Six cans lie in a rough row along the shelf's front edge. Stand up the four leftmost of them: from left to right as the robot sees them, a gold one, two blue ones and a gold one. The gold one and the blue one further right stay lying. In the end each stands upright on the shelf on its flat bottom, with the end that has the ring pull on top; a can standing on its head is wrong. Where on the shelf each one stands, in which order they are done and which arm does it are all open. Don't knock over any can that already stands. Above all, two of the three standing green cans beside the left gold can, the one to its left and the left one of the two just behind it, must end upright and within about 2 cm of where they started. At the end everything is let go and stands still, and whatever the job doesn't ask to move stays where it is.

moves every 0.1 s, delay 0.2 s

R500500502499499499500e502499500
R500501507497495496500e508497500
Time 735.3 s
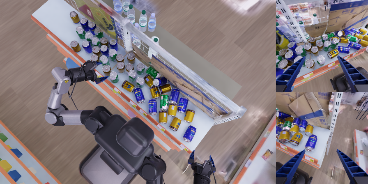C576 R605811224528557577594498467102e528777139 L446786358574557537547496412102e374786286

R499501515494489492500e516494501
R497502523492483488500e524491502
R495503530490478484500e530489504
R492505535488474481500e536486507
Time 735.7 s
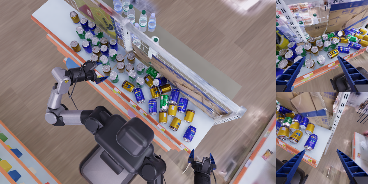C576 R605812228525560576597488478102e533775139 L446786358574557537547496412102e374786286

R489505540487469478500e541483510
R485506543487465475500e544481515
R481507545488462473500e545478520
R476508546488459472500e546476525
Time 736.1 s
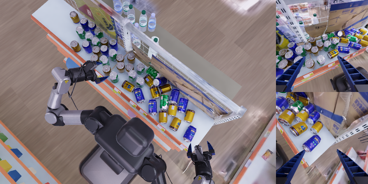C576 R602814242514568572588459522102e548769143 L446786358574557537547496412102e374786286

R472509545488456471500e546475531
R467510543489454471500e544474537
R463512540490453471500e540474541
R460513536491453472500e535474545
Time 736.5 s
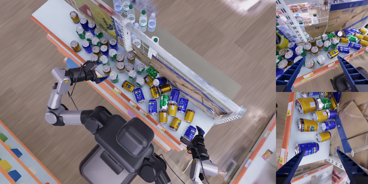C576 R594817258504576565543440567102e564761151 L446786358574557537547496412102e374786286

R458514532492453473500e530474548
R457514527493453475500e525476549
R456516520494455477500e519478549
R458516515495457480500e513480547
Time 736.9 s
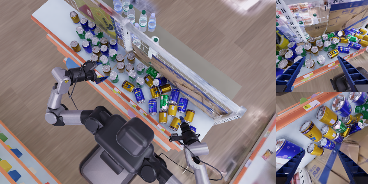C576 R577822275496585553455451575102e579749171 L446786358574557537547496412102e374786286

R462515510495460482500e508481544
R467514507497465484500e505484540
R470513503497470487500e502487534
R475511501497476490500e501490528
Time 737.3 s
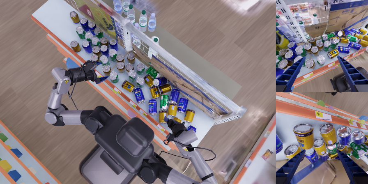C576 R561829281492590543409476534102e585741189 L446786358574557537547496412102e374786286

R482507501498482493500e500493521
R489504500499489496500e499496511
R495502500500496499500e499498504
hold
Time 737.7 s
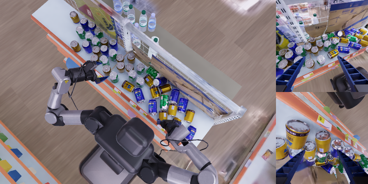C576 R552833282492592538401489504102e585737200 L446786358574557537547496412102e374786286

hold
hold
hold
R497504501500499500472
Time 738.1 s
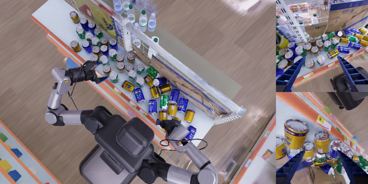C576 R552833282491592538401490502102e585737201 L446786358574557537547496412102e374786286

R495509503500499500472
R495513501499499500485
R496514500
R497514499
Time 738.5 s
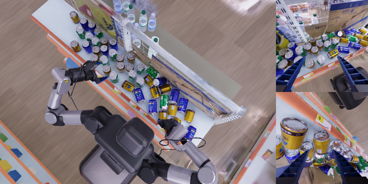C576 R550835283491592538400490501075e586737204 L446786358574557537547496412102e374786286

R498514498
R498515498
R497515498
R497515498
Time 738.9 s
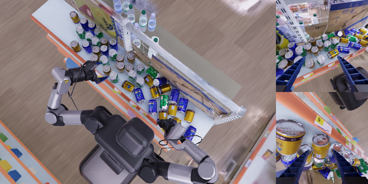C576 R550840283491592538400491500075e586738208 L446786358574557537547496412102e374786286

R498514498
R498512498
R499511498
R500509499
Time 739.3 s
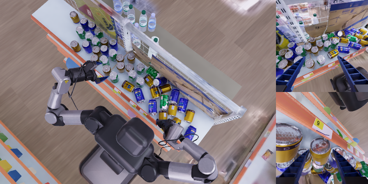C576 R549845283491592538400491500075e588741211 L446786358574557537547496412102e374786286

R500507499
R500504499
R500502499
R500501500500501500460
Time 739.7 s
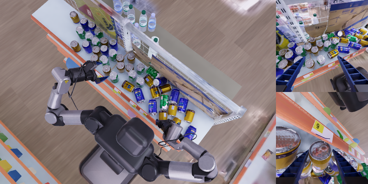C576 R548848283491592537400490500075e588742213 L446786358574557537547496412102e374786286

R500501500500501500460
R500495499500500500460
R500490499500500500460
R500486501501501502460
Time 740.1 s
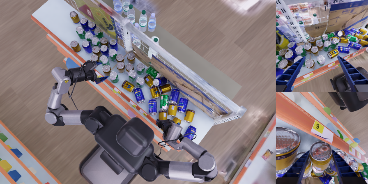C576 R549848283491592537400490501065e588742213 L446786358574557537547496412102e374786286

R500486502501501503490
R500487504501503508490
R500488505501504512490
R502489506500506515490
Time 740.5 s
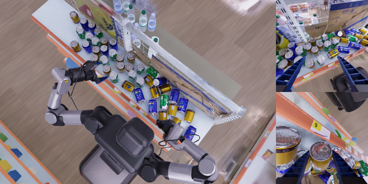C576 R547844282487592537401485501065e588741209 L446786358574557537547496412102e374786286

R502490506500507517490
R503491506500507517490
R502491505499507518490
R502491505498506518490
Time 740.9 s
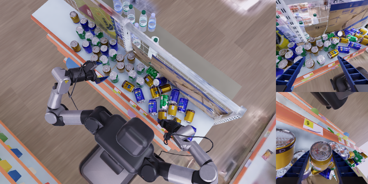C576 R546840283471588537406466506065e588741203 L446786358574557537547496412102e374786286

R502492504497506517490
R502492504496505517490
R501492504495505518490
R501493504495505517490
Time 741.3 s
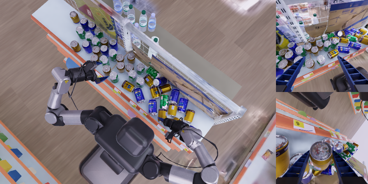C576 R545837284451579537419443514065e590748199 L446786358574557537547496412102e374786286

R500493503495503517490
R500493502494502517490
R501493502493503517490
R500493502493502517490
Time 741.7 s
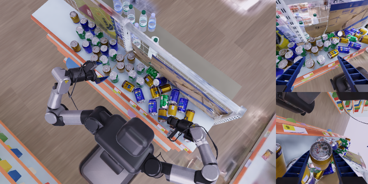C576 R544833285432565534440424524065e592754201 L446786358574557537547496412102e374786286

R500493502493501517490
R500493502492501517490
R500493502492501517490
R500496502495500510490
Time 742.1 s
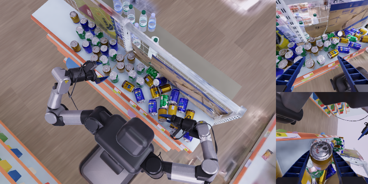C576 R544829285418549529461414533065e594760206 L446786358574557537547496412102e374786286

R501499501498500503490
hold
R500498500
R500498500
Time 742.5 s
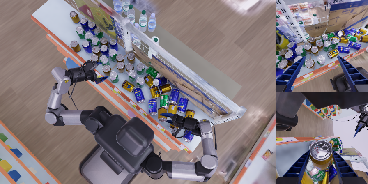C576 R544828286413541527471412539065e594763210 L446786358574557537547496412102e374786286

R500498500
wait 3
R500500500493503502490
R500500500486507505490
R500501500484507505490
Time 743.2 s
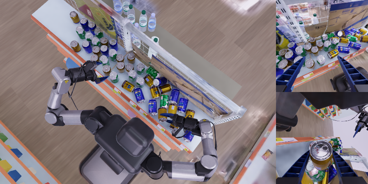C576 R544828285412540527473413541065e594763210 L446786358574557537547496412102e374786286

R500501500484507505490
R500500500484507505490
R500501500484507505490
R500501500484506505490
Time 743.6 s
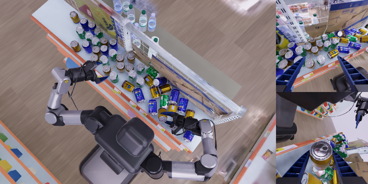C576 R544828286412539528486424563065e594762211 L446786358574557537547496412102e374786286

R500501500484506505490
R500501500484507505490
R500502500484507505490
R500503499484506505490
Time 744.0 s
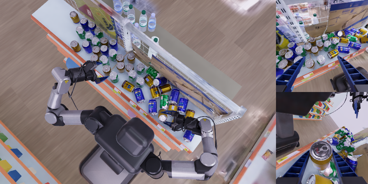C576 R544828286412539527497439579065e594762213 L446786358574557537547496412102e374786286

R499503500484506505490
R500506500484507505490
R500508500484507505490
R500511499483506505490
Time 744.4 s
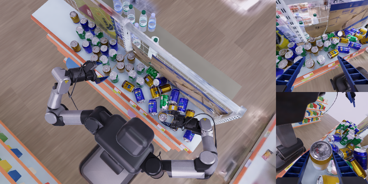C576 R544829286412538527513463592065e594761215 L446786358574557537547496412102e374786286

R500511499483506505490
R500512500485506505490
R500512500487505504490
R499512498491503503490
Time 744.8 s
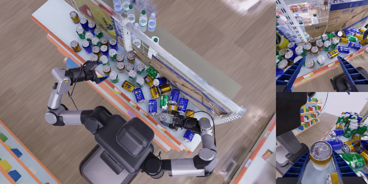C576 R544833286411538527523486596065e593762218 L446786358574557537547496412102e374786286

R499511498496501501490
R500509499
R500507499
R500504499
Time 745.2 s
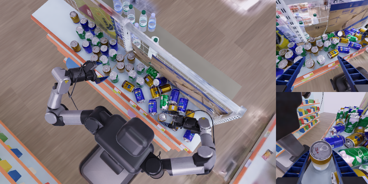C576 R544837286411537527529499596065e593764220 L446786358574557537547496412102e374786286

R500502499
R500501500499500500519
R500501500499500500519
R502497498500500500516
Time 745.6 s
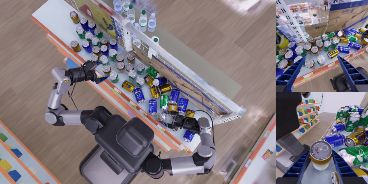C576 R544838286411537527529499596066e593765221 L446786358574557537547496412102e374786286

R505494497
R508491497
R508491497
R509491498
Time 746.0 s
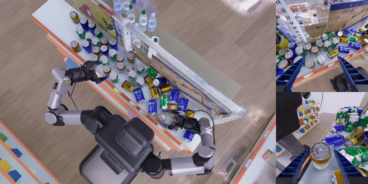C576 R545837285411537527529499596083e593765220 L446786358574557537547496412102e374786286

R508491498
R508491498
R509491498
R509491498
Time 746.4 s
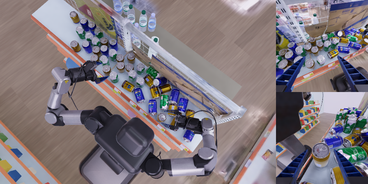C576 R547832284411537527529500596083e593762219 L446786358574557537547496412102e374786286

R508491498
R508491497
R509491497
R506495499
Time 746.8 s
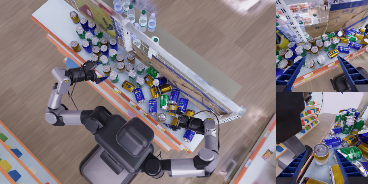C576 R550828284411537527529500596083e593760217 L446786358574557537547496412102e374786286

R503499500
hold
hold
hold
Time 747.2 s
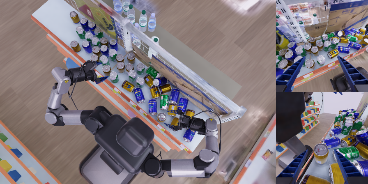C576 R552826283411537527529499596083e593759217 L446786358574557537547496412102e374786286

hold
L503501500500501501500e500499503
L512505502500503503500e501496510
L524512503500507506500e502492520
L535518501500510509500e504488529
L543522499501513512500e507484537
L549526495503515514500e511479542
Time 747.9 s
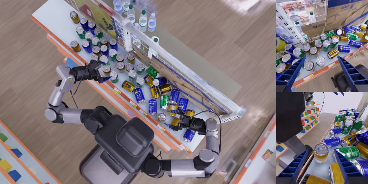C576 R552826283411537527529500596083e593759217 L453789359572561532541499409102e375783292

L551531490504517516500e515475544
L549535485505519518500e520470545
L544537481506519519500e526466544
L537539478508519520500e530464540
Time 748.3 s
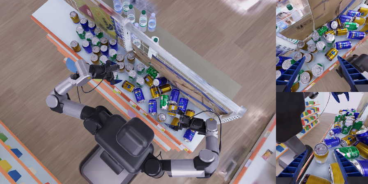C576 R552826283411537527529500596083e593759217 L473800357563575521519511402102e380774309

L528540476509520520500e534463535
L519539477510520519500e536462528
L509537479510518519500e537463522
L501534481509516518500e537465517
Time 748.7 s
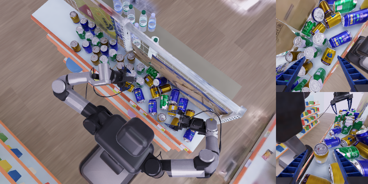C576 R552826283411537527529500596083e593759217 L486814349547587516491522403102e390761324

L496530485508515516500e534470511
L492524489507513514500e530471506
L490517494507510511500e525476502
L491512496505507508500e518483500
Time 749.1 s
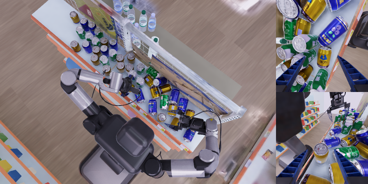C576 R552826283411537527529500596083e593759217 L488830341527594519459529414102e407745331

L494507497502504505500e511490500
L498502499e504497500
hold
hold
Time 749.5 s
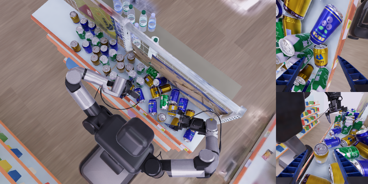C576 R552826283411537527529500596083e593759217 L485834340519595523449529419102e413739332

hold
hold
L501505502500500499474
L502509505499500498474
L501512505498500498486
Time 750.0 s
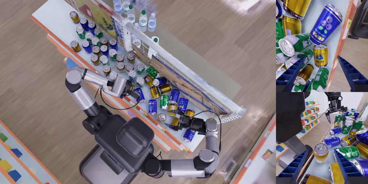C576 R552826283411537527529500596083e593759217 L485834340519595523448530420096e414739332

L501511506
L501512505
L501512504
L500512503
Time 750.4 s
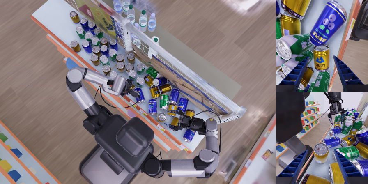C576 R552826283411537527529500596083e593759217 L486838342522595521449530419077e414740333

L501512503
L501512503
L501512503
L501510503
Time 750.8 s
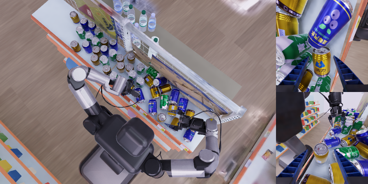C576 R552826283411537527529500596083e593759217 L487842343522595521449530419077e417740334

L500509503
L500507502
L500506502
L500504501
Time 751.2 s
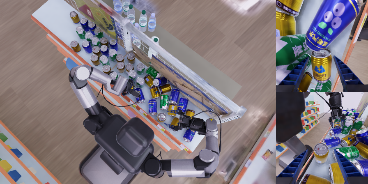C576 R552826283411537527529500596083e593759217 L487847344522595521449530419077e421740336

hold
L500500500500499499460
L500500500500499499460
L500495500499500498460
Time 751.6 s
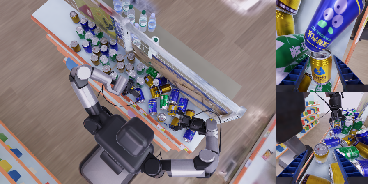C576 R552826283411537527529500596083e593759217 L487848345522595522449530419071e421740336

L500490500499500496460
L500486501499498490460
L499486501498497485490
L499487501497497482490
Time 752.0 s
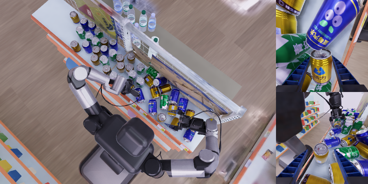C576 R552826283411537527529500596083e593759217 L487846345526594520451531419065e414744334

L500487501496497481490
L500487500495495482490
L500487501494494482490
L499488501494495482490
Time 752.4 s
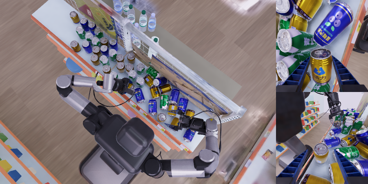C576 R552826283411537527529500596083e593759217 L486841345547587517462537415065e391764324

L498488504494494482490
L497489504494493483490
L497489503493492484490
L498489502493492484490
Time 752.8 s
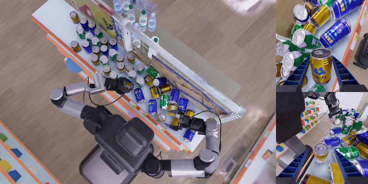C576 R552826283411537527529500596083e593759217 L486836345567574513477537410065e380780309

L498489503494492484490
L497489503494491484490
L497489503494491484490
L498490503494491484490
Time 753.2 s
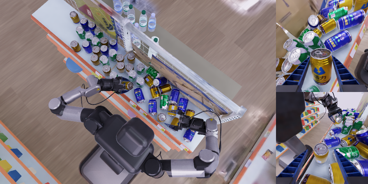C576 R552826283411537527529500596083e593759217 L485832345580558514494531405065e376790295

L498490503494490484490
L498490502495490484490
L498490502495490484490
L498494501497494491490
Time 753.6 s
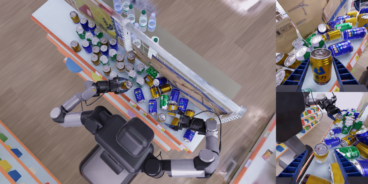C576 R552826283411537527529500596083e593759217 L484828346589539521513523403065e377799282

L499498501499498498490
hold
hold
hold
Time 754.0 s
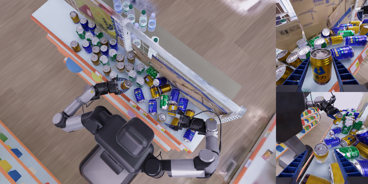C576 R552826283411537527529500596083e593759217 L483826346591531526521517404065e380805275

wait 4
L501500499500500498490e501502497
L502499497500499496490e503505493
L502499496499498493490e505507488
L503497494499498489490e507509484
L502498495499496487490e509511480
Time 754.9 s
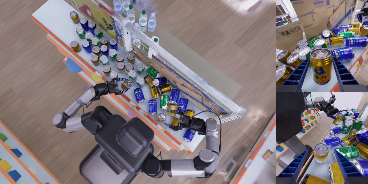C576 R552826283411537527529500596083e593759217 L484825345592527527523517404065e380806273

L501498498499494486490e511512478
L499498500498492485490e513512477
L498499502498490485490e514512476
L496501503498489487490e515510477
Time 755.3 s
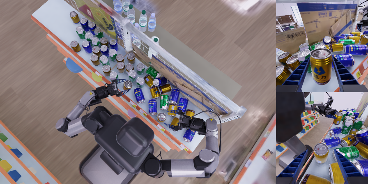C576 R552826283411537527529500596083e593759217 L485823344594509533532512406065e384810265

L495503504498490489490e514509480
L495505504498491491490e513507483
L496505503498492494490e510505487
L498503501498495496490e506502491
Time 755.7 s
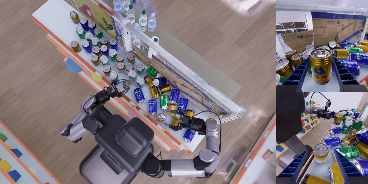C576 R552826283411537527529500596083e593759217 L483823346588494547547504412065e390814257

Le503501496
hold
hold
hold
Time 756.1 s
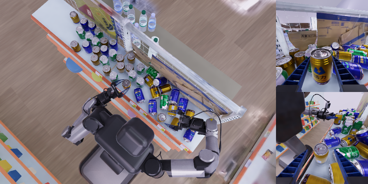C576 R552826283411537527529500596083e593759217 L482824347585491552552500415065e392815253

hold
hold
L500505500
L500511500
L500513500
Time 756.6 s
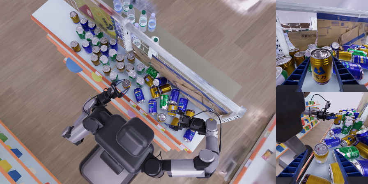C576 R552826283411537527529500596083e593759217 L482825347585491552552500415065e392815253

L501512500
L501512500
L501512500
L500511500
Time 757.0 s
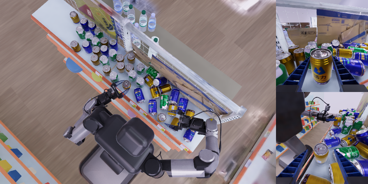C576 R552826283411537527529500596083e593759217 L482830347585491552552499415065e394818253

L500510500e500502504
L501509500e498501505
L501508500
L501506500
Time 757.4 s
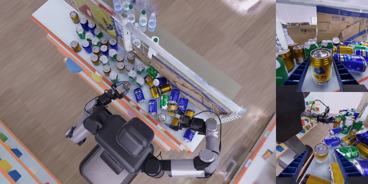C576 R552826283411537527529500596083e593759217 L482835347585491552553500415065e396819253

L501504500
hold
hold
L501499500501500500519
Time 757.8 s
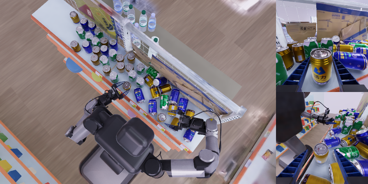C576 R552826283411537527529500596083e593759217 L482837347585491552552499415065e396820254

L501499500501500500519
L500495500500500500516
L499491500e491492503
L499489500e489491504
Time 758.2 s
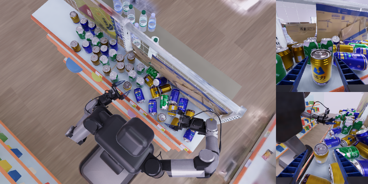C576 R552826283411537527529500596083e593759217 L482836347585490552552500415082e396820254

L500489499
L500489499
L499489500
L499488501
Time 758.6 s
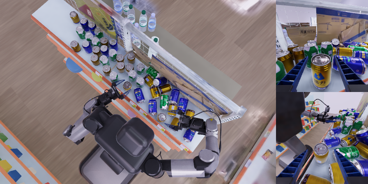C576 R552826283411537527529500596083e593759217 L482832347585490552552500415083e393817255

L499488501
L499489500
L499489500
L499493500
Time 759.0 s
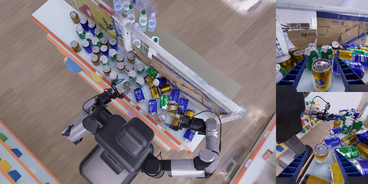C576 R552826283411537527529500596083e593759217 L482826347585490552552500415083e391815255

hold
hold
hold
hold
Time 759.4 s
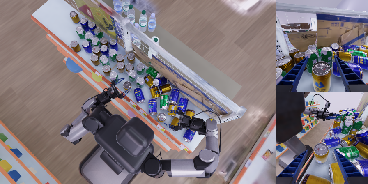C576 R552826283411537527529500596083e593759217 L482824346585490552552500415083e389813256

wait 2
L501500500501501501500e498499504
L505498498503505503500e494498511
L509495495507510506500e489495520
L513492492510514508500e485492530
L515491489512517510500e483488539
L517490487515521512500e482484546
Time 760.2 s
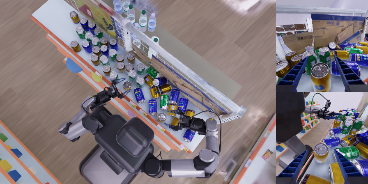C576 R552826283411537527529500596083e593759217 L485822345590492543543508410083e386811262

L517491485517524515500e484480553
L516492485519525516500e488475557
L515494485520525517500e493470559
L512496486521525519500e498465559
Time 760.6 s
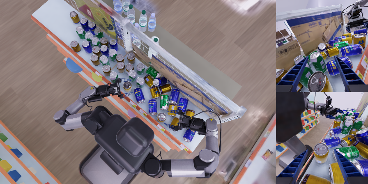C576 R552826283411537527529500596083e593759217 L492818339599504512510533406083e380804281

L509497488522525519500e504461557
L507497491522523519500e509458553
L505497495521521519500e514457546
L503497498521519518500e517458540
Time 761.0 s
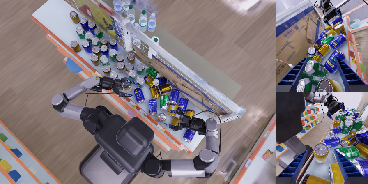C576 R552826283411537527529500596083e593759217 L496817332593532482466556424083e379789304

L502496501520516516500e518461532
L502496502517513514500e518465525
L501496504514510511500e517470519
L501496504511508508500e513478513
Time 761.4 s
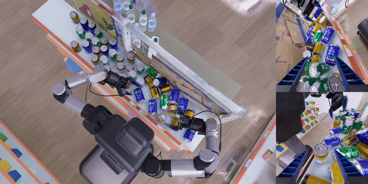C576 R552826283411537527529500596083e593759217 L497816331575561473435560454083e386773320

L501497503507504505500e509487508
L501498502503502502500e504495503
hold
hold
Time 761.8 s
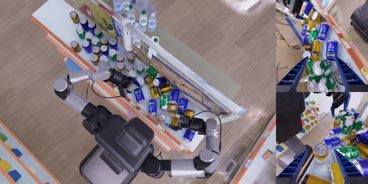C576 R552826283411537527529500596083e593759217 L498815332566571476426558468083e390765325

hold
hold
L498501502500500501500e501498500
L496502506501499504500e504491502
L494503512501499508500e510481506
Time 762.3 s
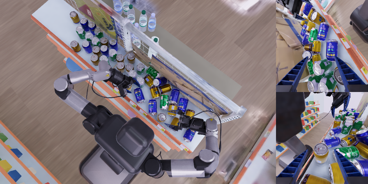C576 R552826283411537527529500596083e593759217 L498815332565572475425558469083e391764325

L493503517502500511500e517473510
L496503518502502513500e525469513
L501503514501503515500e534468516
L508504509499505515500e543472519
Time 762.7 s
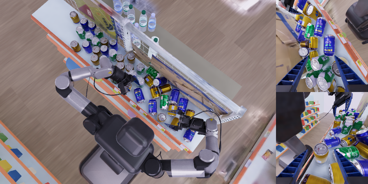C576 R552826283411537527529500596083e593759217 L495816338556580477418549470083e397756328

L517505501497507514500e550478521
L526508491495509513500e556487522
L533512479492510511500e560497522
L537515468489511509500e561508520
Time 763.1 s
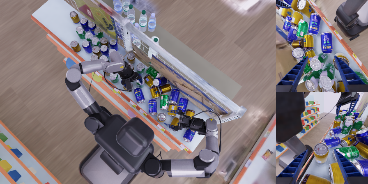C576 R552826283411537527529500596083e593759217 L500818340536589471407530477083e415746336

L538516459487511507500e559518517
L537515453485511505500e555526514
L533513451483510503500e549530510
L528510453483508502500e541531506
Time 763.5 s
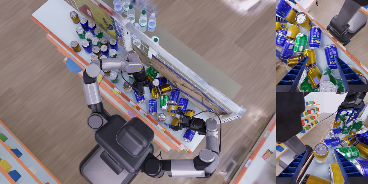C576 R552826283411537527529500596083e593759217 L515823325519586452402515489083e439749343

L522507459485506502500e532528503
L516504469489504501500e523522501
L509502482493502500500e512514500
L503500493497501500500e504506500
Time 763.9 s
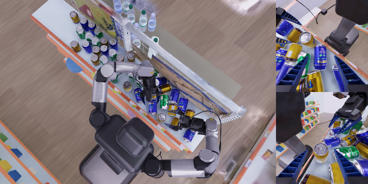C576 R552826283411537527529500596083e593759217 L526827307510573433401510497083e455760346

hold
hold
hold
hold
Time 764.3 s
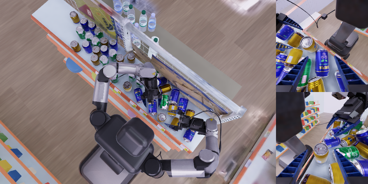C576 R552826283411537527529500596083e593759217 L527827304509570429401510498083e458763346

L501507501500500500493
L501512501500500500493
L501515500
L501515500
L501515501
L501515501
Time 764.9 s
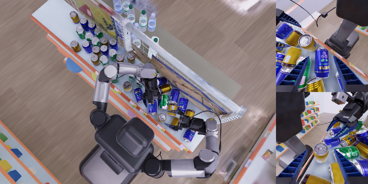C576 R552826283411537527529500596083e593759217 L528830304509570429401510498077e459765346

L501515500
L500515500e505502499
L500515501e505502499
L501514501
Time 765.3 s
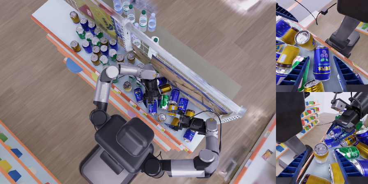C576 R552826283411537527529500596083e593759217 L528837304509570429401510498077e460768346

L502513500
L501514500
L501513500
L501512500
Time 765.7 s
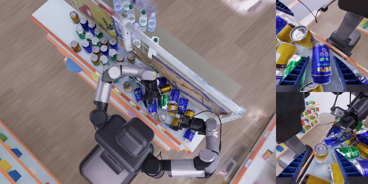C576 R552826283411537527529500596083e593759217 L529842304509570429401510498077e462770345

L500509500
L500508501
L500505501
L499503501
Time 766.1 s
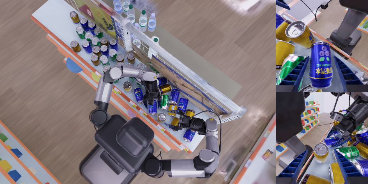C576 R552826283411537527529500596083e593759217 L529846304509570429401510498077e463772345

L499501500500500500460
L499501500500500500460
L499496500500500501460
L499490500500500501460
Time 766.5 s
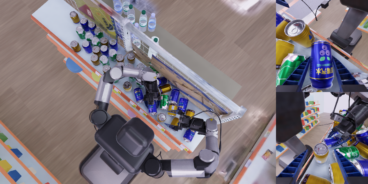C576 R552826283411537527529500596083e593759217 L530847304509570429401511497065e463773345

L499485500500500500460
L501484499
L503483499
L503483499
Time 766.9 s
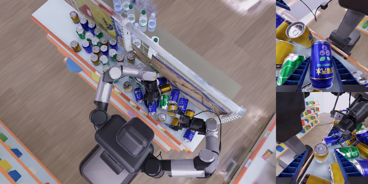C576 R552826283411537527529500596083e593759217 L529844305508571430400509498066e462771345

L502483499
L502483499
L502483499
L502483499
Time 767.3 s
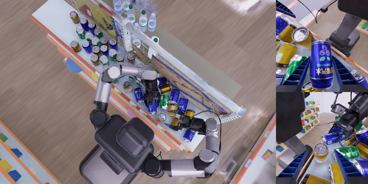C576 R552826283411537527529500596083e593759217 L529839305508571430400509498066e462768345

L502488499
L502493499e502493499
L502496499e502494499
L502497500
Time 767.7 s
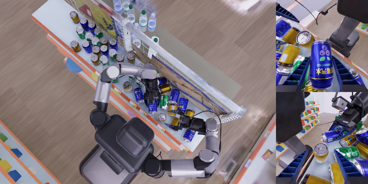C576 R552826283411537527529500596083e593759217 L529835305508571430400510498066e461766345

L502498499
L502497499
L501498499
L501498500
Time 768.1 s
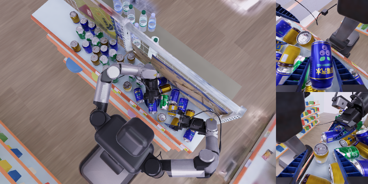C576 R552826283411537527529500596083e593759217 L529835305509571430400510497066e461765345

hold
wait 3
L500500500502514486490
L500500500504528472490
L500501500504531469490
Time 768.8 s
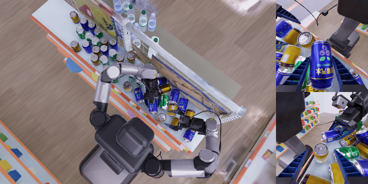C576 R552826283411537527529500596083e593759217 L529834305509570430401515502066e461765345

L499501499503531469490
L499501499503531469490
L500501500504531469490
L501500500504531469490
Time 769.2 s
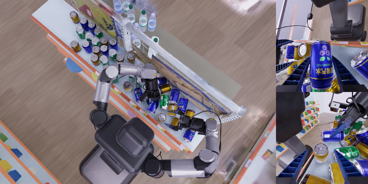C576 R552826283411537527529500596083e593759217 L529834305509570430430555546066e460769346

L501500499504531469490e501502500
L498502499509519481490e496487500
L496504500515506493490
L494503500517504495490
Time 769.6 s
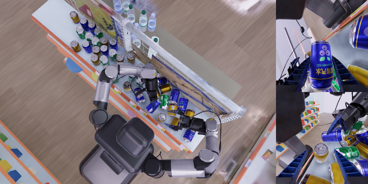C576 R552826283411537527529500596083e593759217 L529834305509572431485570570066e459771346

L494503500516505494490
L495503500516505493490
L495503500516506493490
L495503500515507492490
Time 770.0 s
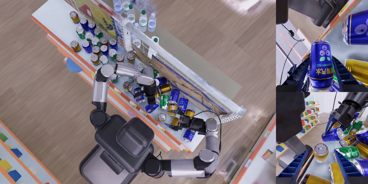C576 R552826283411537527529500596083e593759217 L527836305513585449497552585066e455763346

L496503501513507491490
L496503500512507489490
L496503500511507487490
L495503499508507486490
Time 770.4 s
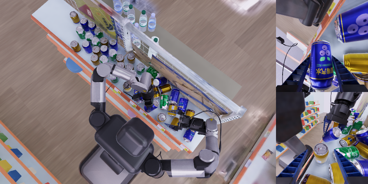C576 R552826283411537527529500596083e593759217 L526837305520592466511533594066e450757346

L496503500507506485490
L496504500505505485490
L496504498504505484490
L497504499503505484490
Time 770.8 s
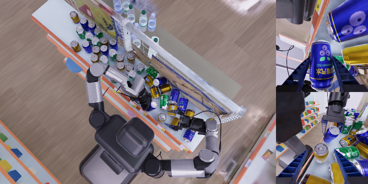C576 R552826283411537527529500596083e593759217 L525837305538589475525517595066e440756346

L496504498502504484490
L497505499502502485490
L497506498501501488490
L498507498500501493490
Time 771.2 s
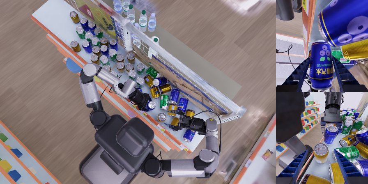C576 R552826283411537527529500596083e593759217 L525838306557579476534504594066e428758345

L498507498500501497490
L499506498
L499505498
L500502497
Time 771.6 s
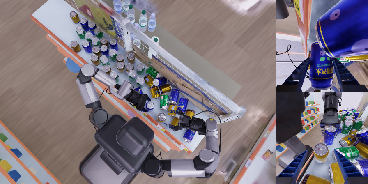C576 R552826283411537527529500596083e593759217 L524841306564574477535500594066e424761345

L500502498
L499502498500500500519
L499502499500500500519
L499496499499500500516
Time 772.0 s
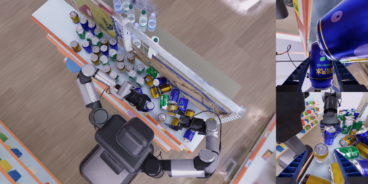C576 R552826283411537527529500596083e593759217 L524841305564573477535499594066e424762345

L499490499
L500486500
L500486499
L500486500
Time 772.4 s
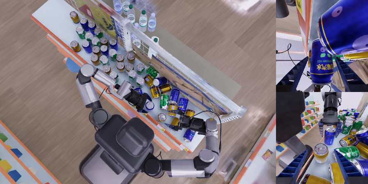C576 R552826283411537527529500596083e593759217 L524840305564573476535500594083e423761345

L500486500
L500486500
L500486500
L500486500
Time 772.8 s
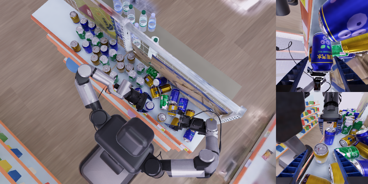C576 R552826283411537527529500596083e593759217 L524833305564573476535501594083e421757343

L500486500
L500486500
L500486500
L500486500
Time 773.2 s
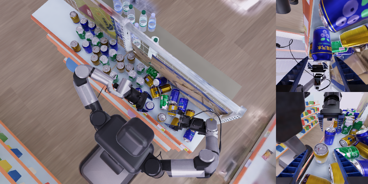C576 R552826283411537527529500596083e593759217 L524827305564573476535501594083e420755342

L500487500
L501487500
L501486501
L501491502
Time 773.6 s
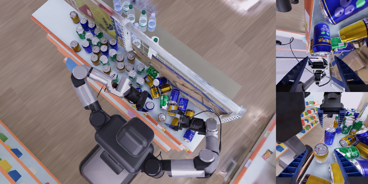C576 R552826283411537527529500596083e593759217 L524822305564573476535501594083e418753341

L500498502
L500501501
hold
hold
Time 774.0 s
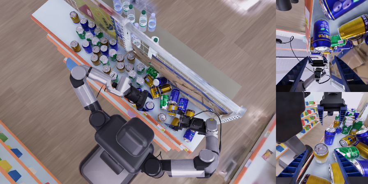C576 R552826283411537527529500596083e593759217 L524819305564573476535500594083e417752340

L499502500502501501500e502499501
L498506500504504502500e506497501
L496510500507508504500e510495502
L494514503510512506500e515491502
L492516505513515508500e519487501
L488518510516517510500e522483499
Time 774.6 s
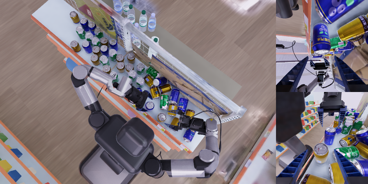C576 R552826283411537527529500596083e593759217 L523821305561576476541496591083e420751340

L485517514518519511500e523480496
L482515520519520512500e523476493
L479511525519520513500e522474489
L478506530519518514500e521472486
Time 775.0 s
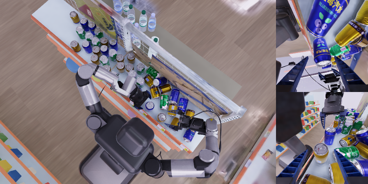C576 R552826283411537527529500596083e593759217 L517829310541590483567483572083e429743340

L477501533518516514500e518472483
L478495534516515514500e515474482
L479491533514512512500e511477482
L483489529512509510500e507480483
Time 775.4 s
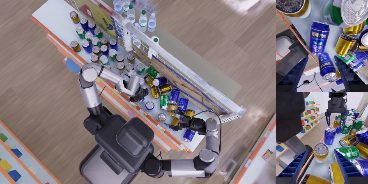C576 R552826283411537527529500596083e593759217 L507832322519598499587484546083e437732334

L486490522509506508500e505485486
L492493513505503504500e502491491
L496497506e500496496
L499499502
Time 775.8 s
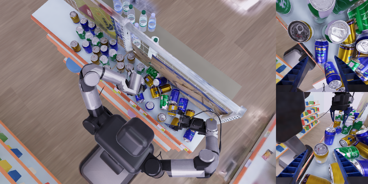C576 R552826283411537527529500596083e593759217 L501828332507599512594490532083e440725328

hold
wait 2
L501505501501501500493
L501511501500502500493
L500515500500502501500
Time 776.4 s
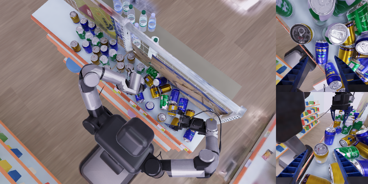C576 R552826283411537527529500596083e593759217 L500827333506599513594490532083e440724327

L500515500500502501500e505511511
L500515499e504513512
L501515498499501500500
L501515499
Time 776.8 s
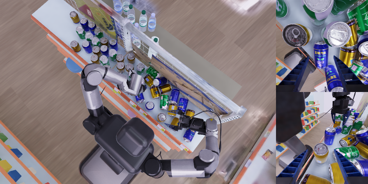C576 R552826283411537527529500596083e593759217 L501833333507599513595490529077e443727330

L500515500
L499515500
L499515499e507510508
L499515499e506511508
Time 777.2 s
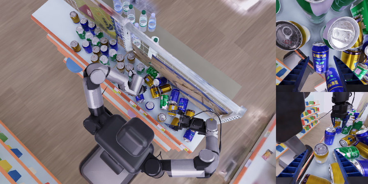C576 R552826283411537527529500596083e593759217 L502839333507599513595489528077e446729332

L500515499
L500513500
L500511501
L500509500
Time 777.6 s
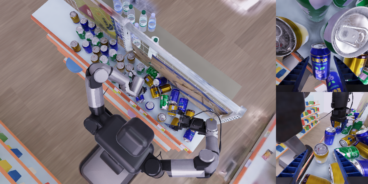C576 R552826283411537527529500596083e593759217 L502844333507599512595490528077e448732334

L500508500
L499504500
hold
L500500501500500501460
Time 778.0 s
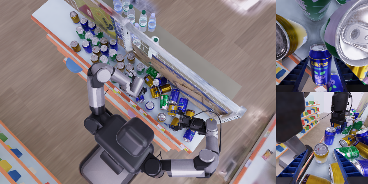C576 R552826283411537527529500596083e593759217 L503848333507599512595490528077e451734335

L500500501500500501460
L500495500501500500460e494502502
L500489500501500500460e490501502
L501486500500501499460
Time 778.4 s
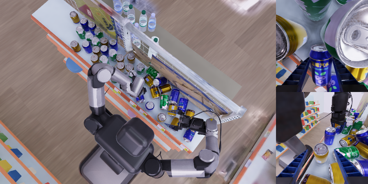C576 R552826283411537527529500596083e593759217 L503848333506599512595490528066e451734335

L501485500
L501484500
L502484500
L502485500
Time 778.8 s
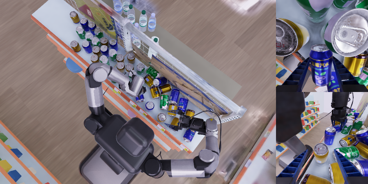C576 R552826283411537527529500596083e593759217 L502843333506599513596490528066e447733335

L502485500
L502484500
L502484501
L503484501e492503503
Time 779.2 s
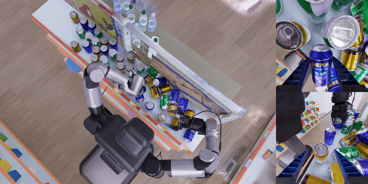C576 R552826283411537527529500596083e593759217 L502837333506599513596490528066e444732334

L502484501e492504503
L502485500
L502485500
L502484500
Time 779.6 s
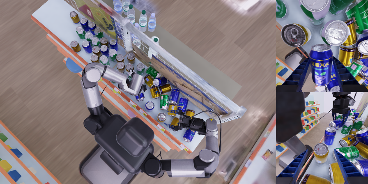C576 R552826283411537527529500596083e593759217 L502831333506599513596490528066e441732334

L502484500
L502484500e495504503
L502484500e495505504
L502485500
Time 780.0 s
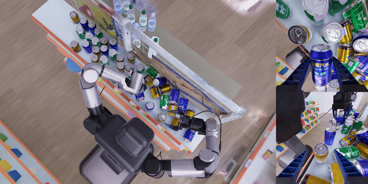C576 R552826283411537527529500596083e593759217 L502825333506599513596490527066e439731333

L502485500
L502490500
L501496500
hold
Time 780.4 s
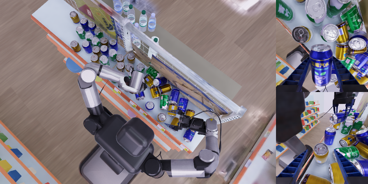C576 R552826283411537527529500596083e593759217 L502820333507599513596490528066e437732334

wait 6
L499500500499498500490e500500500
L496502498496495499490e495502501
L491506496492490498490e487505502
L486510493488485498490e480508503
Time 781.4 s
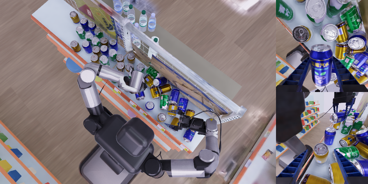C576 R552826283411537527529500596083e593759217 L502820333507599512595490529066e435732334

L483513490484480497490e474512503
L482514486480476495490e467515502
L482513482477472495490e462519500
L486511479474468494490e459523498
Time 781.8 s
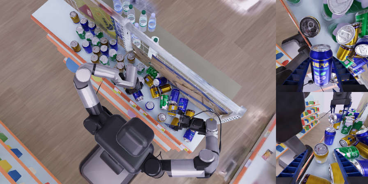C576 R552826283411537527529500596083e593759217 L497823329511599494585494553066e427736335

L490509477471465493490e456527494
L495505476467462492490e454531490
L501500477464460491490e454534486
L505496481461459492490e455537480
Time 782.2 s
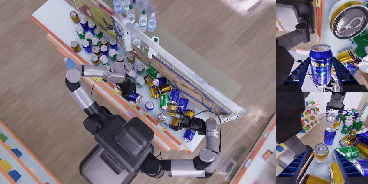C576 R552826283411537527529500596083e593759217 L492827321531589466551515585066e409746333

L509491487459458492490e458540475
L514486492456458490490e460546470
L514485500454459489490e464547465
L512486507452460490490e470547460
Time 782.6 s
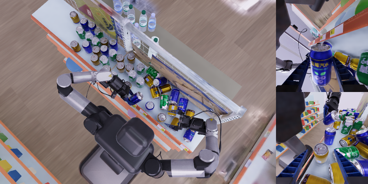C576 R552826283411537527529500596083e593759217 L495825315562563453507555583066e393759326

L509487512450462490490e476547456
L506491515449465489490e482546454
L504496517449469488490e489545453
L502500515449472486490e495543452
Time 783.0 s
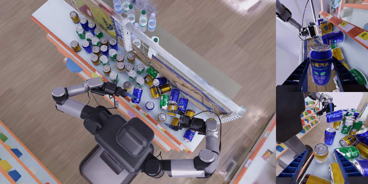C576 R552826283411537527529500596083e593759217 L501818319596517477486598514066e380782308

L502502513450476485490e501540452
L502505508452480485490e506536453
L503506505455483485490e510531456
L505507501458487485490e512527460
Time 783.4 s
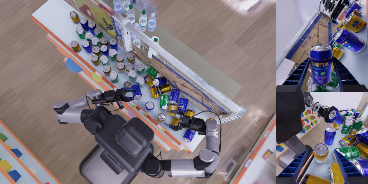C576 R552826283411537527529500596083e593759217 L501819327599494514513581442066e378799288

L506506498463490485490e514523464
L508503496468492486490e515519468
L508502495473494487490e514515473
L507500494479496489490e512511479
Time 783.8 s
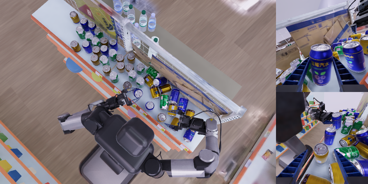C576 R552826283411537527529500596083e593759217 L503822328592490538539532413066e383810272

L506499495485498492490e509507485
L504497497491499495490e505504492
L502497498497499497490e502501497
L501496498
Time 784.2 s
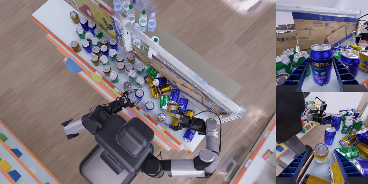C576 R552826283411537527529500596083e593759217 L505824327589490545546502411066e387814264

L501497498
L501497499
L501497499
L500497499
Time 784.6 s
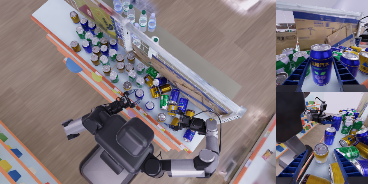C576 R552826283411537527529500596083e593759217 L506824327588490546547500411066e388815264

L500498499
hold
L500505500
L500510500
L500514500
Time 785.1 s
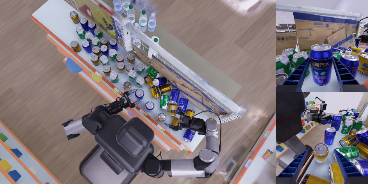C576 R552826283411537527529500596083e593759217 L506823327588489546546499411066e388815264

L500514500
L500514500
L501513499
L501513499
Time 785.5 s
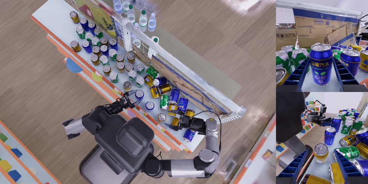C576 R552826283411537527529500596083e593759217 L506828327588489546547499412066e388816265

L500512500
L500510500
L500508500
L500507500
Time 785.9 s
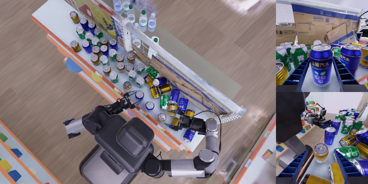C576 R552826283411537527529500596083e593759217 L506833326588489546546499411066e389817266

L500506500
L501503500
hold
L500500500500500501519
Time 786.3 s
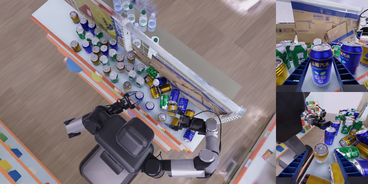C576 R552826283411537527529500596083e593759217 L506835326588489546546499411066e390818266

L500501500500501501519
L496498498500500500515
L492498496
L490495495
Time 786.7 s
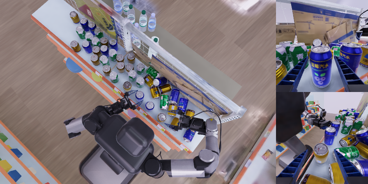C576 R552826283411537527529500596083e593759217 L506834326588488546546499411082e389818266

L489495495
L489495495
L490495495
L490495495
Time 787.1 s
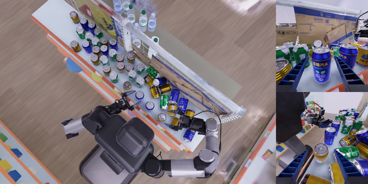C576 R552826283411537527529500596083e593759217 L503832325588488546546499411083e387814265

L490495495
L490495495
L490495495
L490495495
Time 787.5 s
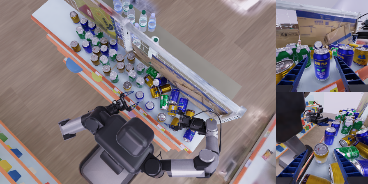C576 R552826283411537527529500596083e593759217 L498829322588488546546499411083e383808263

L490495495
L491494495
L492494495
L492493496
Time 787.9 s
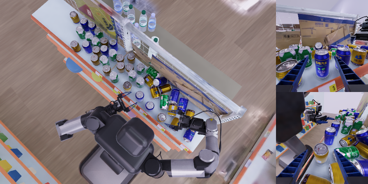C576 R552826283411537527529500596083e593759217 L494826321588488546547499411083e381802262

L493492496
L493492496
L493492497
L496496498
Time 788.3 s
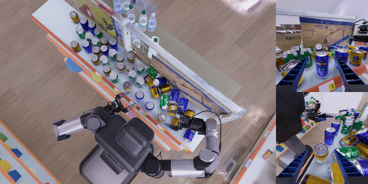C576 R552826283411537527529500596083e593759217 L492822319588488546546500411083e379797261

hold
hold
hold
hold
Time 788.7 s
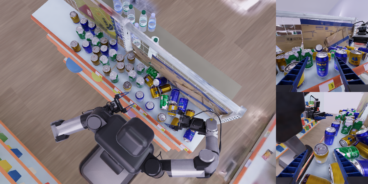C576 R552826283411537527529500596083e593759217 L490820318588488546547499411083e378794260

hold
hold
hold
hold
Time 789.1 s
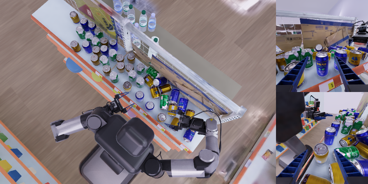C576 R552826283411537527529500596083e593759217 L490820318588489546546499411083e378794260

hold
hold
hold
hold
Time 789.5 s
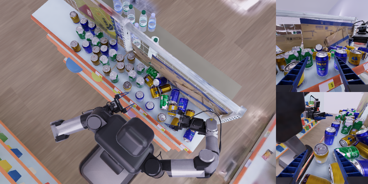C576 R552826283411537527529500596083e593759217 L490820318588489546546499411083e378793260

hold
hold
hold
hold
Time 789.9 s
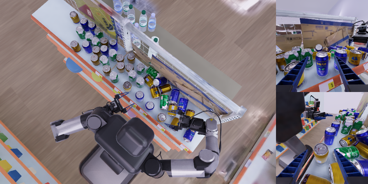C576 R552826283411537527529500596083e593759217 L490820318588489546546499411083e378793260

done
